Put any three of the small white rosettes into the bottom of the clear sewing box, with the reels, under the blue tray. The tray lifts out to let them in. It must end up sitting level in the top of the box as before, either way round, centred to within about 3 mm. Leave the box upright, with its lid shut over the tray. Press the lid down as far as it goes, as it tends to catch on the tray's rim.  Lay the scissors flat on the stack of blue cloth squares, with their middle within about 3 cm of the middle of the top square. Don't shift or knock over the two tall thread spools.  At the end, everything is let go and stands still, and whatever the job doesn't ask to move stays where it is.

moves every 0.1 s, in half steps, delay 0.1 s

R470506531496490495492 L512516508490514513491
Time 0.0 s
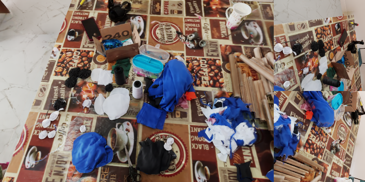C564 R611620278468559574592499540106e600636188 L397622272530559575593500463107e405627170

R437510561490482491492 L524534515480530524491
R410512583485472487484 L537548519470540531482
R401514592485468485488 L539554520466542532486
R397516594485468485483 L541554519467544534481
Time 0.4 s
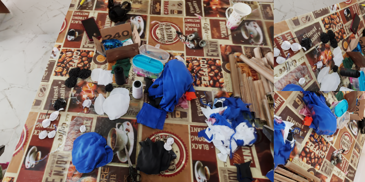C564 R596623293463568564585496553091e610631200 L402629276532576557580511441090e394616173

R397516594485468485488 L539554520467544534487
R400516596487466486483 L539554518467544534481
R441508559491484491488 L524534509481526521487
R441504559489486490492e468502610 L524534509481526521491
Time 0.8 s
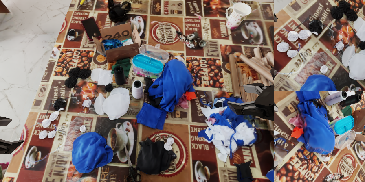C564 R580625309459576551573494568071e616624224 L409638280525591533559513420068e379599187

R409516577484478488488e466482635 L526544515475536528487
R391518599482470484490 L532554519469544533489
R398510600485470485483 L527556512467542534482
R401508598485470485488 L524554509469540533487
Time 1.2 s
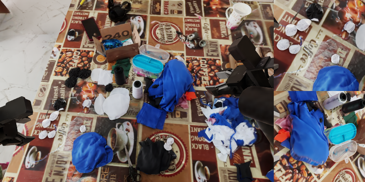C564 R562630325459585533559497581058e609619248 L414647284510599511533507406054e373586206

R400512595485470485482e437438615 L518560507479526522490
R398516591486472484488e429436606 L516564506488514512500
R401520587487482475486 L512568501493506505500
R398528580485490465492 L509570500
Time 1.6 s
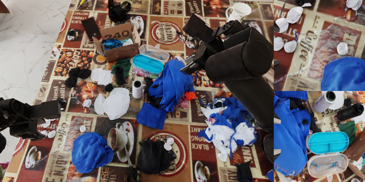C564 R539636345468594515543501590037e588606272 L418660286500600502520502402045e374578224

R394532573483492462490 L502564495
R397534569486494463493e331414568 L499552494
R421542554489496470492e347432539 L499530494
R447540543493498475495 L500512496
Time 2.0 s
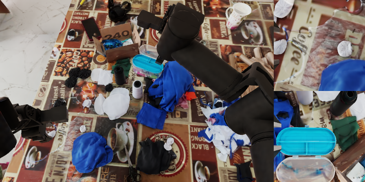C564 R521643356488599505538500592028e566596283 L418668286500600501520501402045e375578227

R475544522494502487500
R489542505
R503526503
R499514498
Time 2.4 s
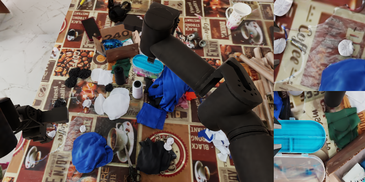C564 R519651359494600503539500592025e551592284 L418668286500600501520501402045e375579228

R497502499
hold
hold
R502518499 L497516499499494498500
R505536498500502500500 L497530499499488498500
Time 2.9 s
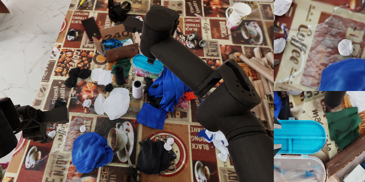C564 R518652359493600503539500592025e551594283 L418670286500600500522500402045e375579228

R505546496 L497534499500492500500
R503544497 L498532501
R498530496 L500522500
R498518496 L500512500
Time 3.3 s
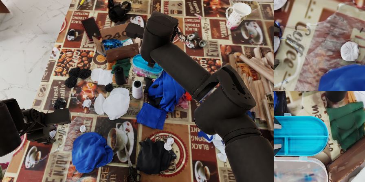C564 R519660359493600503540500592025e550596283 L417675286500600501525500403045e376580230

R499506498500500500475 L499506498500500500465
R500502500500500500475 L498506496498500501465
R500502500500500500485 L498506495498500501472
L495504493498498501487
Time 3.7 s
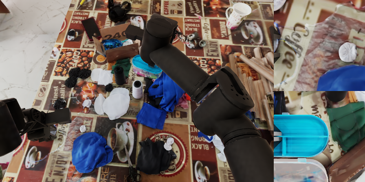C564 R519660359493600503540500592002e550597282 L418675286501600501525501403023e376580230

L495502493498498501487
L495504493498498501487
R502492499 L498504495
R500484500 L498504495
R501472502e510478507 L498504495
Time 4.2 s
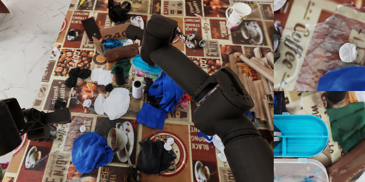C564 R519660358493600502540501592002e550596283 L418675286500600501525501403023e376580230

R502464504e510472509 L498504495
R508470508 L498504495
R504486505 L498504495
R503496501 L498504495
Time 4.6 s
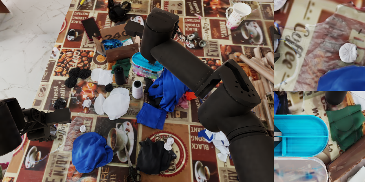C564 R519655359493600503540500592002e552594284 L418675286500600501525501403023e376580230

L498504495
L498504495
L498504495
L498504495
L498504495
L498504495
L498504495
R507464495 L496474495
R515430489500498500499 L496446495
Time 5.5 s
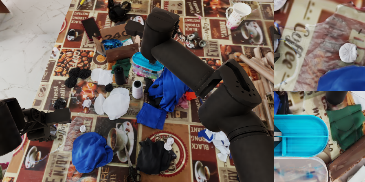C564 R519653358493600501540502591002e558593283 L417674285500600499526499403023e376579231

R553422466504484509499 L530424524507492495490
R584438439504472520499 L561420543509484491490
R613454419504468524499e714510449 L589426568515478489490
R610460412504468524499e688504426 L602440577516472486490
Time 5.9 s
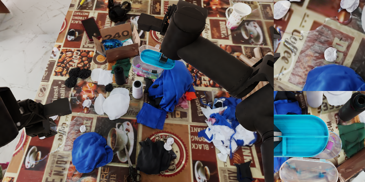C564 R534640347481598501525504597002e583592279 L427660291505600504536502407023e379576237

R604458415503468523499 L612446580515468485490
R608460417503470523499 L613444582515468485490
R608462417503470523499 L614446579512468484490e556482578
R610462417503472523499 L611448578512470484490e557470569
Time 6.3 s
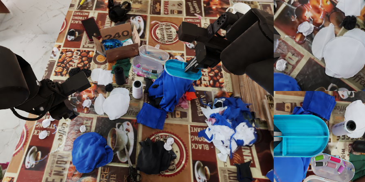C564 R554631330465594497501504600002e613591261 L451650306515598515557504418023e388575253

R603464422503474521499 L603452579514468487490
R597468429502476519499 L606458578514468487490
R578476444502482514499 L609470579511470486490
R565484458500488511499 L609476579511472486490
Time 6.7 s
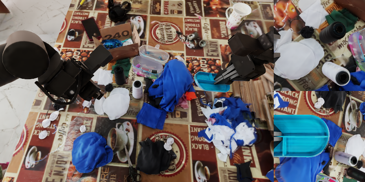C564 R572623315453588491483501598002e627588243 L473641322519594528575505434023e401571266

R534494478501494506499 L609486579510476489490
R514500496 L611496578508480492490
L612504580508480492490
L610508580507480490490
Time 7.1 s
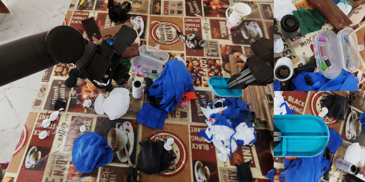C564 R577622312451587490480500598002e630585237 L499640340521590539586503449023e422572277

L605518578507480490490e607512534
L600524578507480490490e612518527
Re502488499 L573544566505488496490
Re502488499 L551560556
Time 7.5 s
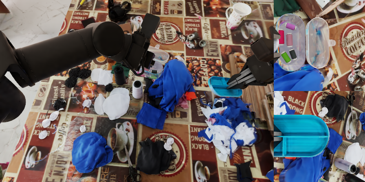C564 R576623312451586490480500598002e630585237 L516644353521587545591500458023e439575282

R504498500 L525558541
L512548527
L502526514
L499510503
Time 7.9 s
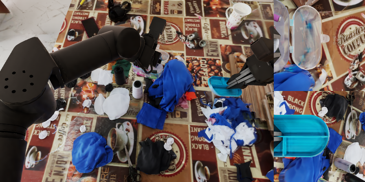C564 R577623312451587490480500598002e630584237 L519653360520587545591500458023e450579283

hold
hold
hold
hold
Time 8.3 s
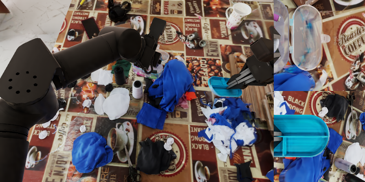C564 R577623313451587490480500598002e630584237 L519653360520587545591500458023e451580283

L500524500502500499490
L503548503
L501560497
L502552499
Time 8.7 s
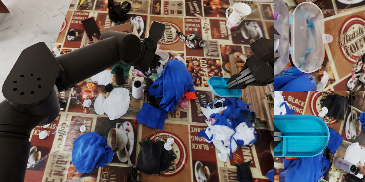C564 R577623313451587490480500598002e630584237 L520660360521587546591500458023e452583283

L500542500
L502540499
L502524499500500500514e501522497
L501510497500500500512e497514499
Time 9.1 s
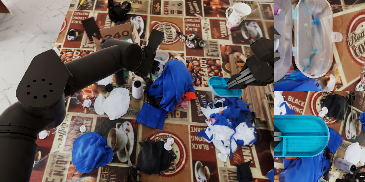C564 R577623313451587490480500598002e630584237 L519667360520587546591501458024e454587282

L504500498499498498510
hold
hold
hold
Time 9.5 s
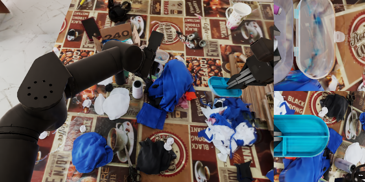C564 R577623313451587490480500598002e630584237 L520668360520587546591500459034e453588282

hold
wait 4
L499470498
L497440497
L491400489
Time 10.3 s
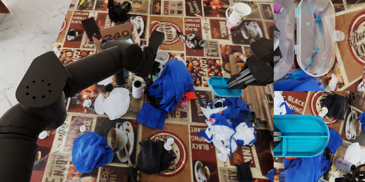C564 R577623313451587490480500598002e630584237 L520663359520587545591500459034e450586282

L485384476
L463390451497496499500
L443404431493492499500
L419444416488486499500
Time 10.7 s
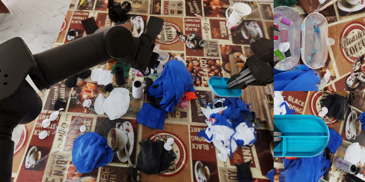C564 R577623313451587490480500598002e630584237 L510641347518589543593499464034e433578281

L409470407485480500500
L400494402481478502500
L404498400483478501500
L402506401483478501500
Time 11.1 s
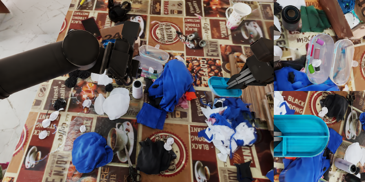C564 R577623313451587490480500598002e630584237 L493639331511593535598496479034e414578274

L400514402480478500500
L398528407478474501500
L397538410477470502500
L399552411475470502505e430498430
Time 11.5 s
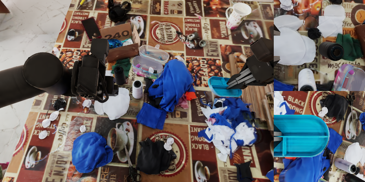C564 R577623313451587490480500598002e630584237 L473643312505597522600495499034e396580262

L399558415473470503505e435496428
L400560422475470502507
L404562426477470502500
L430574441481478502500
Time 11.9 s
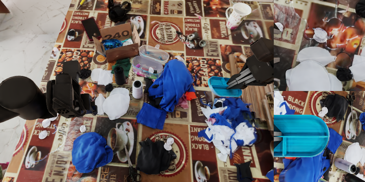C564 R577623313451587490480500598002e630584237 L451657295501600504597498522041e385582248

L456580460487488501500
L480570478494496501500
L491556489
L498530496e503498507
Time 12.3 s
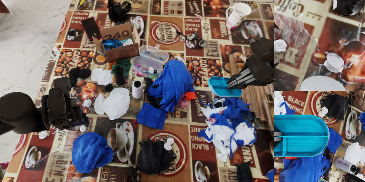C564 R577623313451587490480500598002e630584237 L447668292500600501597499526041e382585244

L500512496e502492505
hold
hold
hold
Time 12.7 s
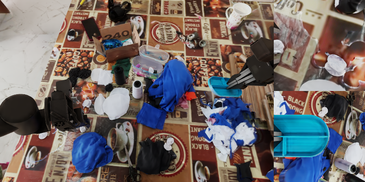C564 R577623313451587490480500598002e630584237 L447670292500600500597500526041e383585245

hold
L503514497
L504526494500498500500
L501530493
L500526496
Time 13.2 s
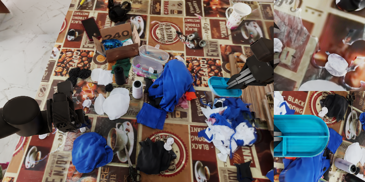C564 R577623313451587490480500598002e630584237 L448673291500600501596500527041e383586246

L499516498
L498510496
L497506499500500500468
L497504499500500500468
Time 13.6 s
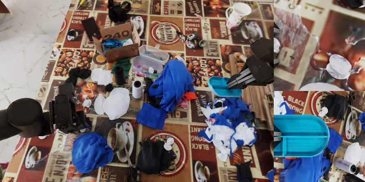C564 R577623313451587490480500598002e630584237 L448675291500600501596499527033e384587246

L497502499498500501477
L499504498498500501485
L499504498498500501485
L498504496500500500485
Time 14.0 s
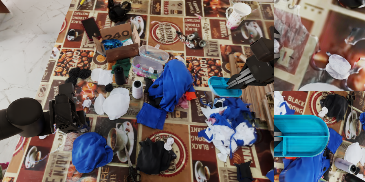C564 R577623313451587490480500598002e630584237 L448675291500600500596500527025e384587246

L498504496
L498504496
L498504496
L498504496
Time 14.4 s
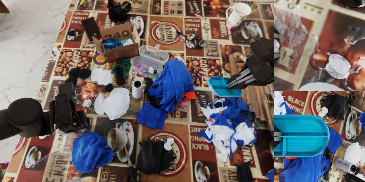C564 R577623313451587490480500598002e630584237 L448675291500600501596500526025e383586246

L498504496
L498504496
L498504496
L498504496
L498474496
L498446496
L517416529510510498490
L536406556519520498490
L556406582528532499490
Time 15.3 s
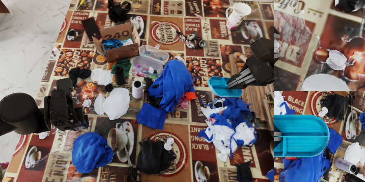C564 R577623313451587490480500598002e630584237 L451662295501600504598498520025e384582248

L566412595531538497490
L571420602533540496490
L572426604534540498490
L578440603532538499490e558460562
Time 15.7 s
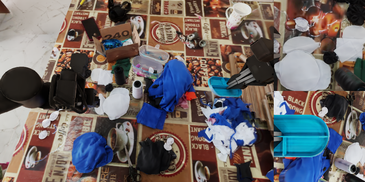C564 R577623313451587490480500598002e630584237 L465647313507597525599495491025e392576258

L585448604530534498490e567462562
L587466604522524499490
L591480602515518500490
L595494602513516499490
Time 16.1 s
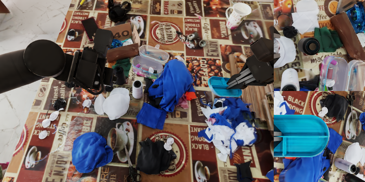C564 R577623313451587490480500598002e630584237 L483640334515591538596497471025e408571270

L595502600513514499490
L590514596513514499490
L589520592513514499490
L563548573507508501490
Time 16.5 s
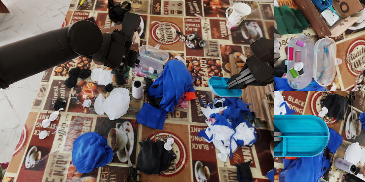C564 R577623313451587490480500598002e630584237 L504643356521587545591499459025e431573280

L542570556
L520588539
L513590529
L504578518
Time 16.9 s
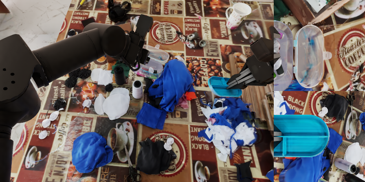C564 R577623313451587490480500598002e630584237 L509656363521587545591499459025e444579283

L501564508
L497550503
L498546501
L497528499500502500514
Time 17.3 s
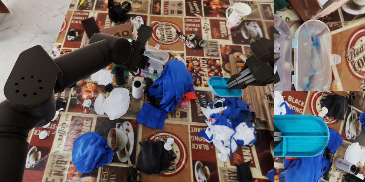C564 R577623313451587490480500598002e630584237 L509667365521587545591500459025e449585283

L499510498500502500512
L498500501500500500510
Le497510499
Le497510499
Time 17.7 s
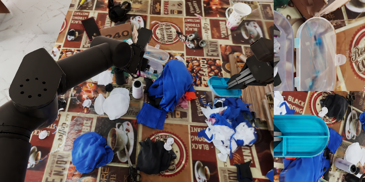C564 R577623313451587490480500598002e630584237 L509668365520587545591500458036e450586282

hold
hold
hold
hold
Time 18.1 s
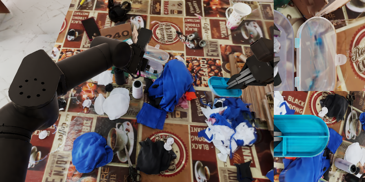C564 R577623313451587490480500598002e630584237 L509668364521587545591500459036e449587282

hold
hold
hold
hold
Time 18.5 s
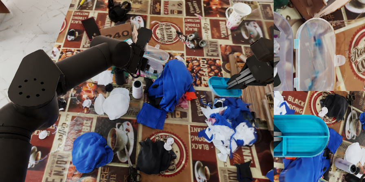C564 R577623313451587490480500598002e630584237 L509668365521587545591500459036e448586282

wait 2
L499470498
L498440496
L497400488
L492382477
L466386458498502501500
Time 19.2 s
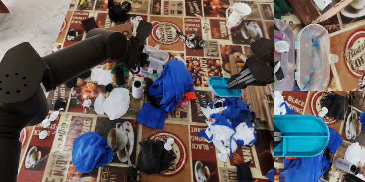C564 R577623313451587490480500598002e630584237 L507653361520587544591500459036e440580282

L444398442495502502500
L413436431491502504500
L399466424487502506500e396484467
L388488420484500507500e400492461
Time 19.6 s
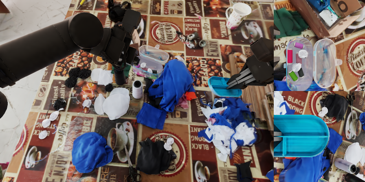C564 R577623313451587490480500598002e630584237 L491640348517591538591500459036e422572278

L393490421485500506500
L391496421485500506500
L388504420484502507500
L387512418484502509500
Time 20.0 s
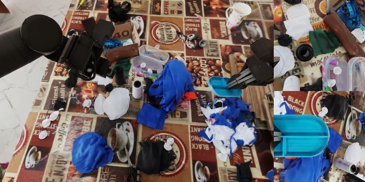C564 R577623313451587490480500598002e630584237 L468640331513596527591500459036e404571268

L390518420486500508500
L396526417487500506505
L395532415487500506505
L397536414485500506506
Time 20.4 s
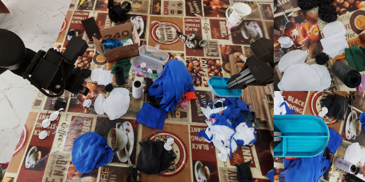C564 R577623313451587490480500598002e630584237 L446644315507598518591501458039e390572255

L398538414485500506500e449506429
L398540414485500506500e454506426
L397536414487500506500
L401538419486498504500
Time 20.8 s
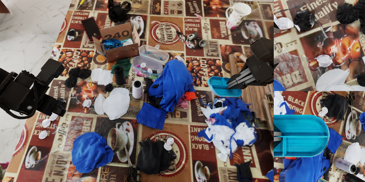C564 R577623313451587490480500598002e630584237 L425652298503600508591501458042e381575241

L405540419485498505500
L431554439489500505505
L455566458495500502505
L483562477
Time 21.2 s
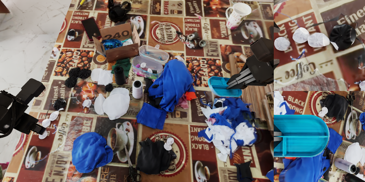C564 R577623313451587490480500598002e630584237 L409663286499600501591501459046e376578231

L497552488
L505530496
L505512496
hold
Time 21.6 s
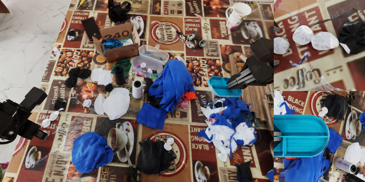C564 R577623313451587490480500598002e630584237 L408669285499600500591501459046e376580229

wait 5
L500514500
L499528503499502498500
L500532500
L499526498
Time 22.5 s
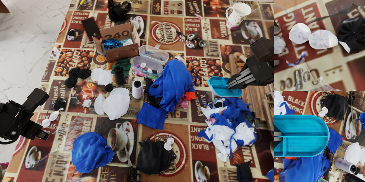C564 R577623313451587490480500598002e630584237 L409674285500600500591500458046e376581230

L499516498
L499508498
L500502500500500500463
L500502500500500500463
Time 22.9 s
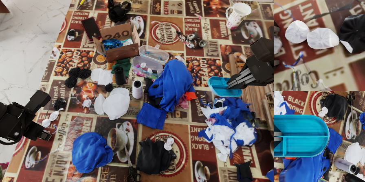C564 R577623313451587490480500598002e630584237 L408675285500600500591500458038e376581231

L501502497500500500472
L500504496498500501479
L500504496497498499479
L500504496497498499479
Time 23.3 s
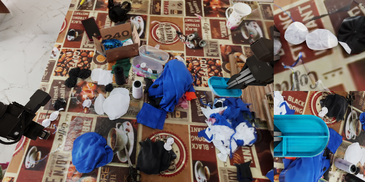C564 R577623313451587490480500598002e630584237 L409675286500600500591500458031e376581231

L500504496
L500504496
L500504496
L500504496
L500504496
L499504494
L499504494
L500504496
L500474496
L500446496
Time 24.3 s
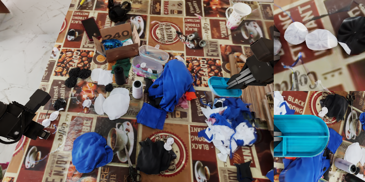C564 R577623313451587490480500598002e630584237 L409674284500600498591499458031e376581231

L527424525508500499490
L557420549514500496490
L586432567517502495490
L600442578519502494490
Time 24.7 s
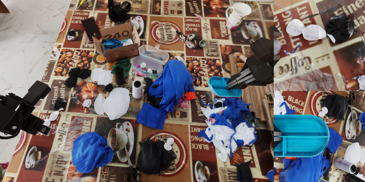C564 R577623313451587490480500598002e630584237 L419660292503600505591500459031e378578235

L607450579518502492490
L609450579518500492490
L609450579516500493490e541466567
L609450579517500495490e548464569
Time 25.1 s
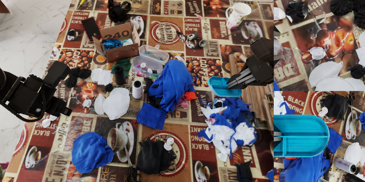C564 R577623313451587490480500598002e630584237 L442651307509598517591499458031e385574248

L606452578519500494490
L607456575518500492490
L612462580518502492490
L614470579516502493490
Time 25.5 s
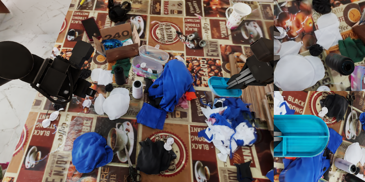C564 R577623313451587490480500598002e630584237 L464642323514595529591500458031e396569261

L615482578513500494490
L617488577513500494490
L617496577511500495490
L617502577511500495490e609500553
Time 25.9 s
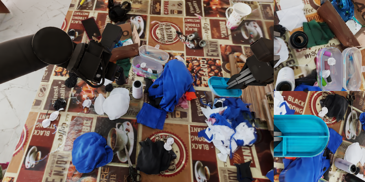C564 R577623313451587490480500598002e630584237 L487640338517591538591500458031e414569274

L615508578511500495490
L611514578511500495490
L585538568507498497490
L563560558505498498490
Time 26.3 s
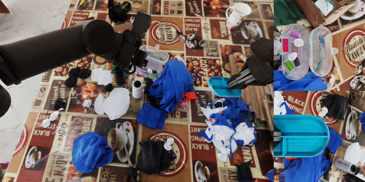C564 R577623313451587490480500598002e630584237 L510643354521587544590500457031e435572281

L530580544
L517586534
L503578523
L503564512
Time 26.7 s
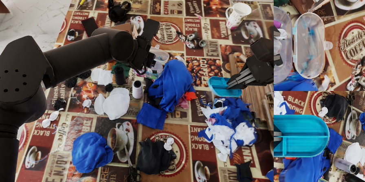C564 R577623313451587490480500598002e630584237 L515658361522586545591500458031e447579283

L500550504
L498544501
L497526499498500501514e505528498
L497510499498500501512e501518497
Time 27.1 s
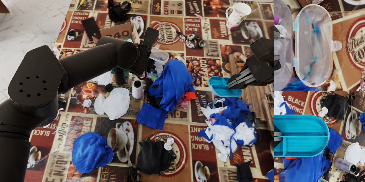C564 R577623313451587490480500598002e630584237 L515667361520587545590501457032e451585283

L503500501499498498510
hold
hold
hold
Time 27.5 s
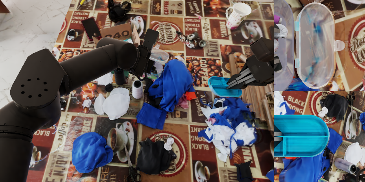C564 R577623313451587490480500598002e630584237 L515667361521587545591500458041e450585283

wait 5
L499470498
L498442496
L496408491
L491392480
L486394449499496498500
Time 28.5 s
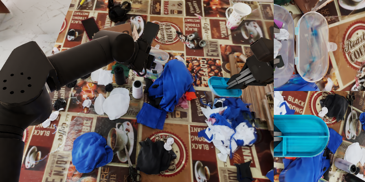C564 R577623313451587490480500598002e630584237 L513653359520587545591500459041e444580282

L486402423496492500500
R468512527499508492499 L487442392488486499500
R437524554498518486499 L490468378487480499500e427516484
R397530569498520486499 L489492365482478499500e435526483
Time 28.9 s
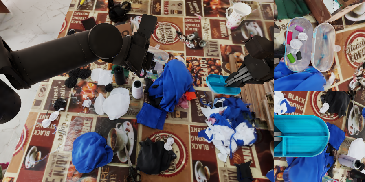C564 R572625318456589493488502599002e626586244 L509639340513590541596499471041e430576281

R390532577498524481499 L493498361481480497500
R383534582498524481499 L489500365482480499500
R385532581498524481499 L488506363482478499500
R390534582497526479499 L486514364482476499500e474488490
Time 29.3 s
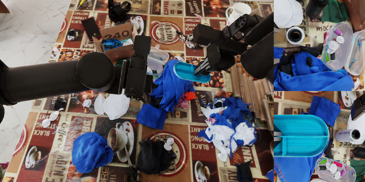C564 R551633335468595499508504600002e609591265 L506639313508595531599496489041e420579278

R390534582497526479499 L488520363480476500500e484478494
R392534583497526479499 L480526371482474504500
R394534582499526478499 L481532368479474503500
R413544565497524479499 L484542365477474502496e513510505
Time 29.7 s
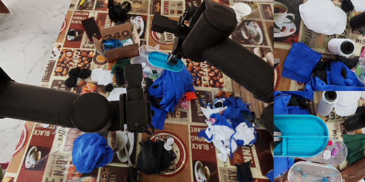C564 R530640351482598502527503596002e581590281 L503643287502598519599495511041e418580277

R431554546498524481499 L484544365478474501500e526506510
R460562529498520486499 L482546379481474502495
R471564513498514490499 L484552385479476503500
R489558505498510495499 L491564416486486502500
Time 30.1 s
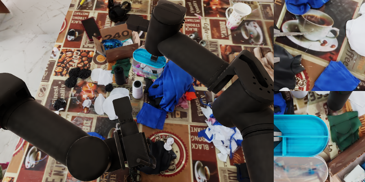C564 R520651359493600503540500592002e557590285 L500653264500600505595498532037e422585278

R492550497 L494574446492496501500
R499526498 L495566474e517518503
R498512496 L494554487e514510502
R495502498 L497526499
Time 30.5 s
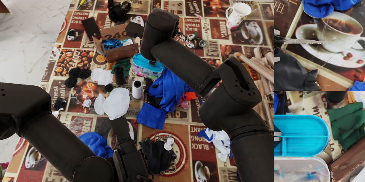C564 R519657359494600503542500591002e552592284 L500665257500600502594500534037e426591279

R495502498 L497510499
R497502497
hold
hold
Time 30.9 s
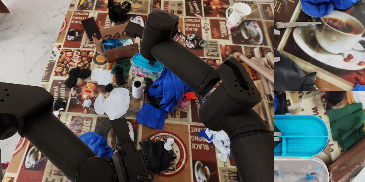C564 R519657358493600503541500591002e552593284 L499666257499600502594500534037e427591279

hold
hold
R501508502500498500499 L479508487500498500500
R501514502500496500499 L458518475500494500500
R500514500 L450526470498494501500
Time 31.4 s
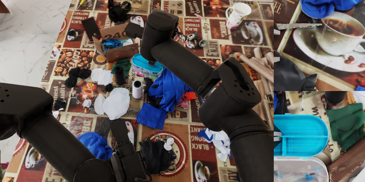C564 R519658359494600503540500592002e552593284 L496668255500600502593499536037e425592278

R497510499 L455528472
R497506499 L473530483
R497506497 L488532492
R498506496 L496522500
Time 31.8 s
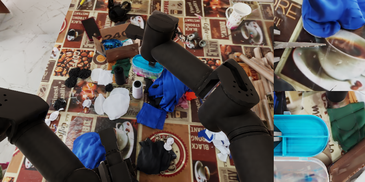C564 R519659359493600503540500592002e552594284 L490673252500600502593500537037e421593276

R498506496 L497512499
R498506496 L500504500500498500463
R498506496 L500502500500498500463
L500500500500500500474
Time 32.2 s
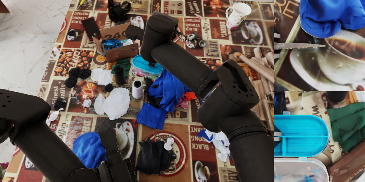C564 R519660358493600503540500592002e552594283 L490675252500600502593500537019e422594276

L500500500500500500481
L500500500500500500481
L500500500500500500481
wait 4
R500498500500498500514 L500472500
R500498500500500500507 L500442500
R500480500500500500512 L514432527502486499490
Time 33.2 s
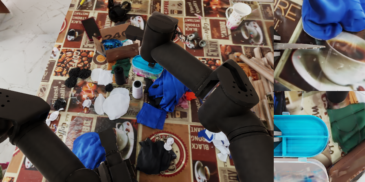C564 R519660358493600502540501592009e552593284 L490670251499600501593501537019e422594277

R501462502500500500507 L525440546504474498490
R505450511502506505508 L544460579503454497490
R510450517504516514500 L554478597501442497490
R519466529503534531507 L560486607501436497490
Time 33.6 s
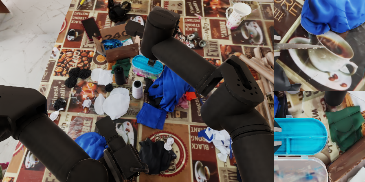C564 R519653359489599503544502590017e554592284 L496662265498600501578501563019e426593278

R523478538502546545505 L560486607501436497490
R530490537501554552509 L556492602501438497490
R528494538501554552506 L551498596499442498490
R525492537502552554509 L542506580500466500490
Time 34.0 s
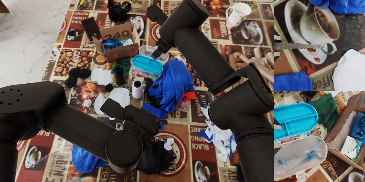C564 R524650367461591514569519570026e561595283 L507661285498600501544500590020e437597280

R523490538503552556506 L539510573500490500490
R526490539501554556509 L533516569
R526492539500554555506 L531518570
R518494536502552554509 L525516557
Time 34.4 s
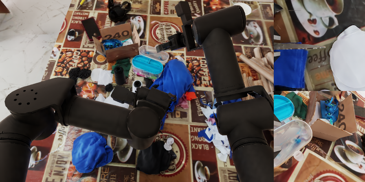C564 R529648375440572535579545542036e566606280 L514664299498600501541500591020e444599280

R515498533502550554506e495574463 L522514545
R509506526500542546507e492562466 L513508525
R513510525502536534500 L505502507
R497518528502520519500
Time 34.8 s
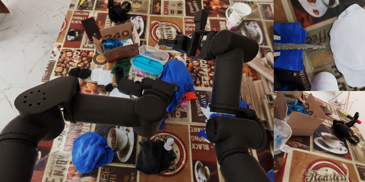C564 R531649381435552556571568519044e565615275 L516666305498600501540500592020e447600280

R490532533501506508500
R487534530e519466518 Le498510496
R488530523e517468519 Le498510496
R499520512
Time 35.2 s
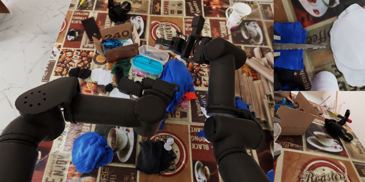C564 R528656387435549558568571518044e564614276 L517666305498600501540500592020e447600280

R499504503
R503492503 L499498503
R503494503 L499498503
R503496503
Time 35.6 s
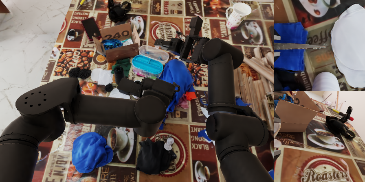C564 R528657387434549557569571518044e565612277 L517666305498600501540500592020e447601279

R503496503
R503498503
R503498501
hold
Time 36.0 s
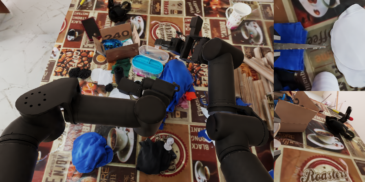C564 R528657387435549557569570518044e565612277 L516666305498600501540500592020e447601279

hold
hold
hold
R498506505498502501500 L503514503
R492512512498504501500 L507528506
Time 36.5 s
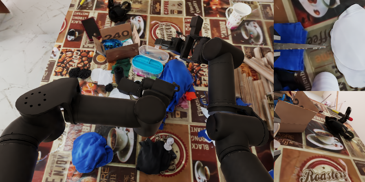C564 R528657388435549558569571517044e565611277 L517666305498600501540500592020e447602279

R488512516 L505532502
R479510516 L502528499
R478508514e496452521 L499518498
R477506512e492432526 L500510500
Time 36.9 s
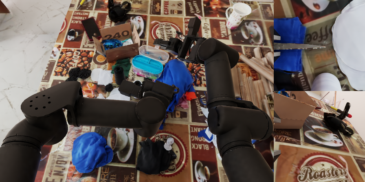C564 R527661391436550559570570516044e564606280 L517671306498600501540500592020e448604278

R482482508501502508500e501464513 L502504499500500500509
R505478502504504509500
R506460499510504513500 L502502499500500500516
R502464490513502514500 L500500500500500500516
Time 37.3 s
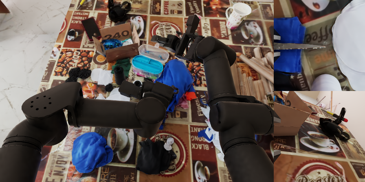C564 R524655392434543562564575517044e565605280 L517672306498600501540500592023e448604278

R497458484518488505500 L500472500500500500512
R492452477522474495500 L500444500
R490458472521458482500 L495424504
R486464469519446474500 L486422504
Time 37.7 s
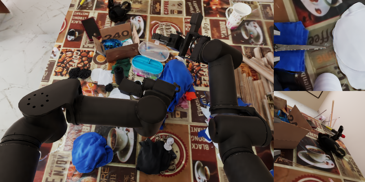C564 R522647387424536554560571538044e567611277 L517664305498600500540501592035e446600279

R489466470520446467494 L454432494505512502506
R490470467522448462494 L424444487507526506506
R488480464520452456492 L398458482508532508510
R489484465518456453495 L390464479508534508508
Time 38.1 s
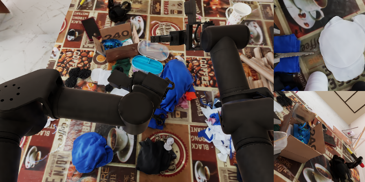C564 R520642380419550530555548568038e570601281 L504652302496600504553499585041e433590279

R485484465522462446494 L386466474506534508511e380440470
R485488465525470443500e533498496 L386466474507534510508e383436458
R481492462527476442495e534502494 L393466480509532509509
R488500462525482439500 L401470478508528508506
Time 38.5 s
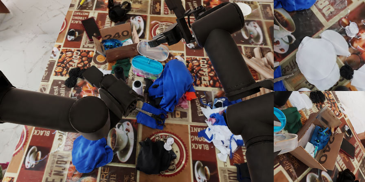C564 R518640372442578525551510585031e573599281 L480646297491599511574499567054e409580271

R479498457525486439494 L422476482505522507507
R477500453523488438495 L440482487504516505500
R478504451519490444493 L467490495503508501500e471470474
R476506451515492450495 L487496499e491472491
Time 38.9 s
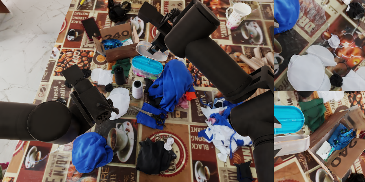C564 R516640364473590534545481587025e573598282 L470643294491599513580500560059e398576264

R474512450511496465500 L496496502
R472518451507498475500
R475528454502500486500
R474538461499492492500
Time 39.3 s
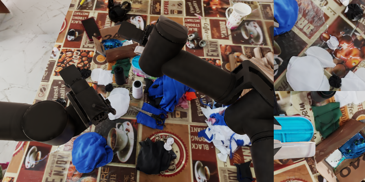C564 R512644355490592538538468587023e570597283 L470643295490599514580499560059e397574263

R485526476498494496500
R490510483502504495500
R491518480502508495500
R495526478506510493500e437628451
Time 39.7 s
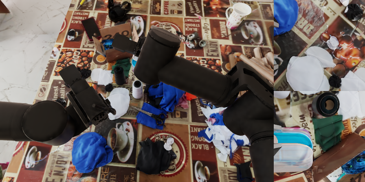C564 R509650350492592538536468587023e568594283 L470643294490599514580499560059e397573263

R497506484498508495495e432630456 Le503488503
R498478490488506497495e429622463 Le503488503
R499462507482504499491e425616470
R502470510478502499493e426620471
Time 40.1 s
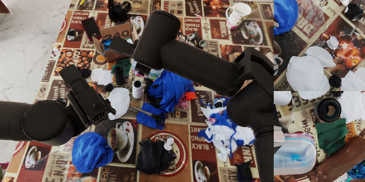C564 R509648348495595530539475588017e566587285 L470642295490598514580499560059e397572263

R502488504488502497495e438638468
R498498501e451644467
R499498503e459650466
Re460652465
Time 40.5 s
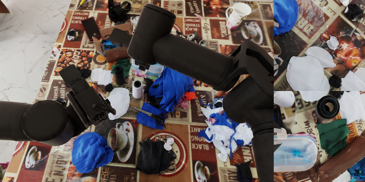C564 R509647349496597525540479589012e563584286 L470643294490599514580499560059e397572263

Re460652465
R496500500e460652465
R497500499e460652465
Re462652464
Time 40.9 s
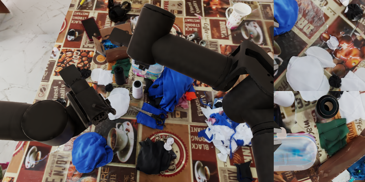C564 R509647349496597525540479589012e563584286 L470643294490599514580499560059e397572263

Re462652464
Re462652464
Re462652464
R507500516499500503495
R513502534499500503495
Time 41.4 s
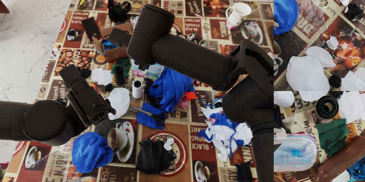C564 R509647351495597523539480590008e563584286 L470643294490599514580499560059e397572263

R520506539502500499490
R516512530502500499494
R505518511
R502520504
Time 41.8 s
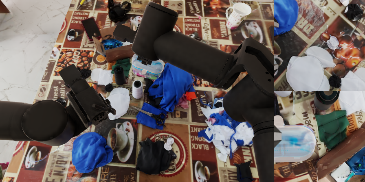C564 R512649355495597524539480590000e563583286 L470643294490599514580499560059e397572263

R500522496e500498500
R499518494e503496501
R505518491
R506524489
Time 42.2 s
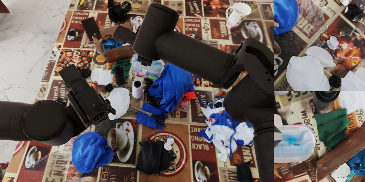C564 R511650355494596526539478589000e563583286 L470643294490599514580499560059e397572263

R507528486
R508532483
R508532483
R507532486493500499500
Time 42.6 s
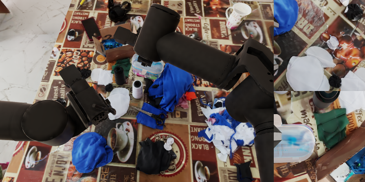C564 R511651355494596527539477589000e564583286 L470643294490599514580499560059e397572263

R507530486493500499500e500502500
R509530485494500496500
R509530485494500496500
R509530485495502498500
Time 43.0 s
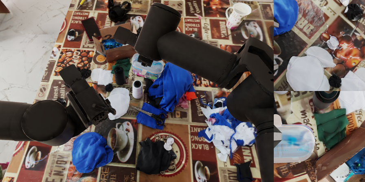C564 R511651355494596527539477589000e564582286 L470643294490599514580499560059e397572263

R509530485495502498500
R509530485493500499500
R509530485493500499500
R509530485494500496500
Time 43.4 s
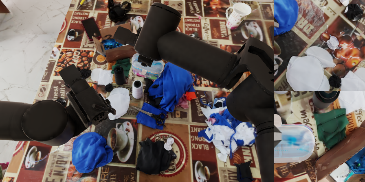C564 R511651355493596527539478589000e564582286 L470643294490599514580499560059e397572263

R509530485494502496500
R509530485494502496500
R509530485495500498500
R509530485493500499500
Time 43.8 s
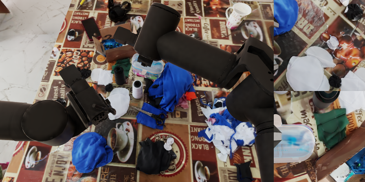C564 R511651355494596527539477589000e564582286 L470643294490599514580499560059e397572263

R509530485493500499500
R509530485494502496500
R509530485494502496500
R509530485495500498500
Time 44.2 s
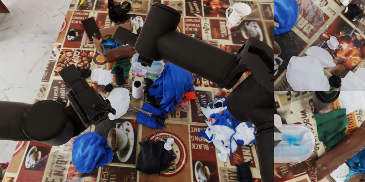C564 R511651355494596527539477589000e564582286 L470643294490599514580499560059e397572263

R509530485493500499500
R509530485493500499500
R509530485492502497500
R509530485494502496500
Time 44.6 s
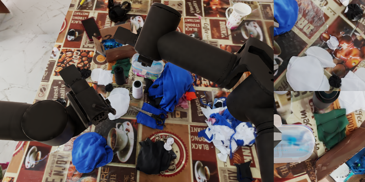C564 R511651355493596527539478589000e564582286 L470643294490599514580499560059e397572263

R509530485494500496500
R509530485495500498500
R509530485495500498500
R509530485495500498500
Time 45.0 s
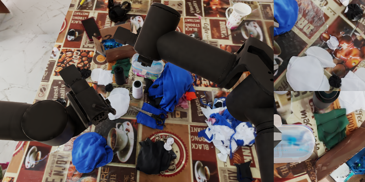C564 R511651355494596527539477589000e564582286 L470643294490599514580499560059e397572263

R506518493493502499500
R503504501493502499500
R503476501
R503448501
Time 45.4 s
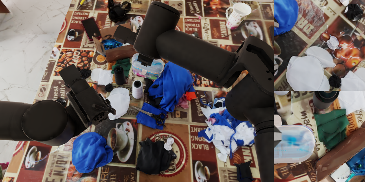C564 R511650355495597523540481590000e564579286 L470643294490599514580499560059e397572263

R514430483496494500515
R527430462491488500515
R549444443485486500536
R557454431481484502527
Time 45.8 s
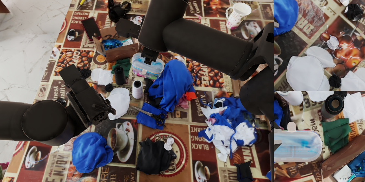C564 R516638347493599515534488593020e571571285 L470643294490599514580499560059e397572263

R560462428481482502538
R558464428483482501525e572442470
R545472443487486499527e552450475
R537476460490490498515
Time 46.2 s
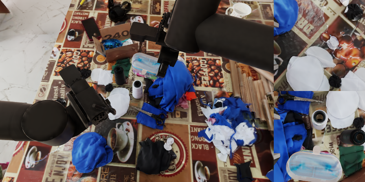C564 R527631334491600501523501597061e584562281 L470643294490599514580499560059e397572263

R519488479496494500509
R508494494
hold
hold
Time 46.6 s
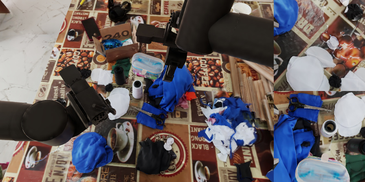C564 R529630331491600499521503598069e587559279 L470643294490599514580499560059e397572263

hold
hold
hold
hold
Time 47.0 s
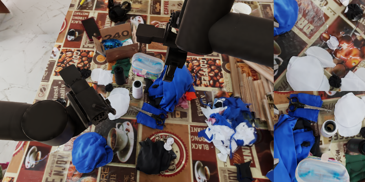C564 R529630331491600499521503598069e587559279 L470643294490599514580499560059e397572263

hold
hold
hold
hold
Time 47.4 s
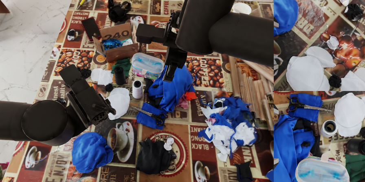C564 R529630331491600499521503598069e587559279 L470643294490599514580499560059e397572263

hold
hold
hold
hold
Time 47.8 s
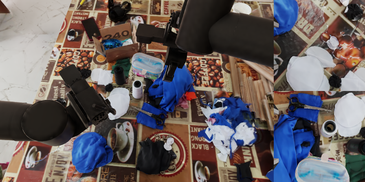C564 R529630331491600499521503598069e587559279 L470643294490599514580499560059e397572263

done
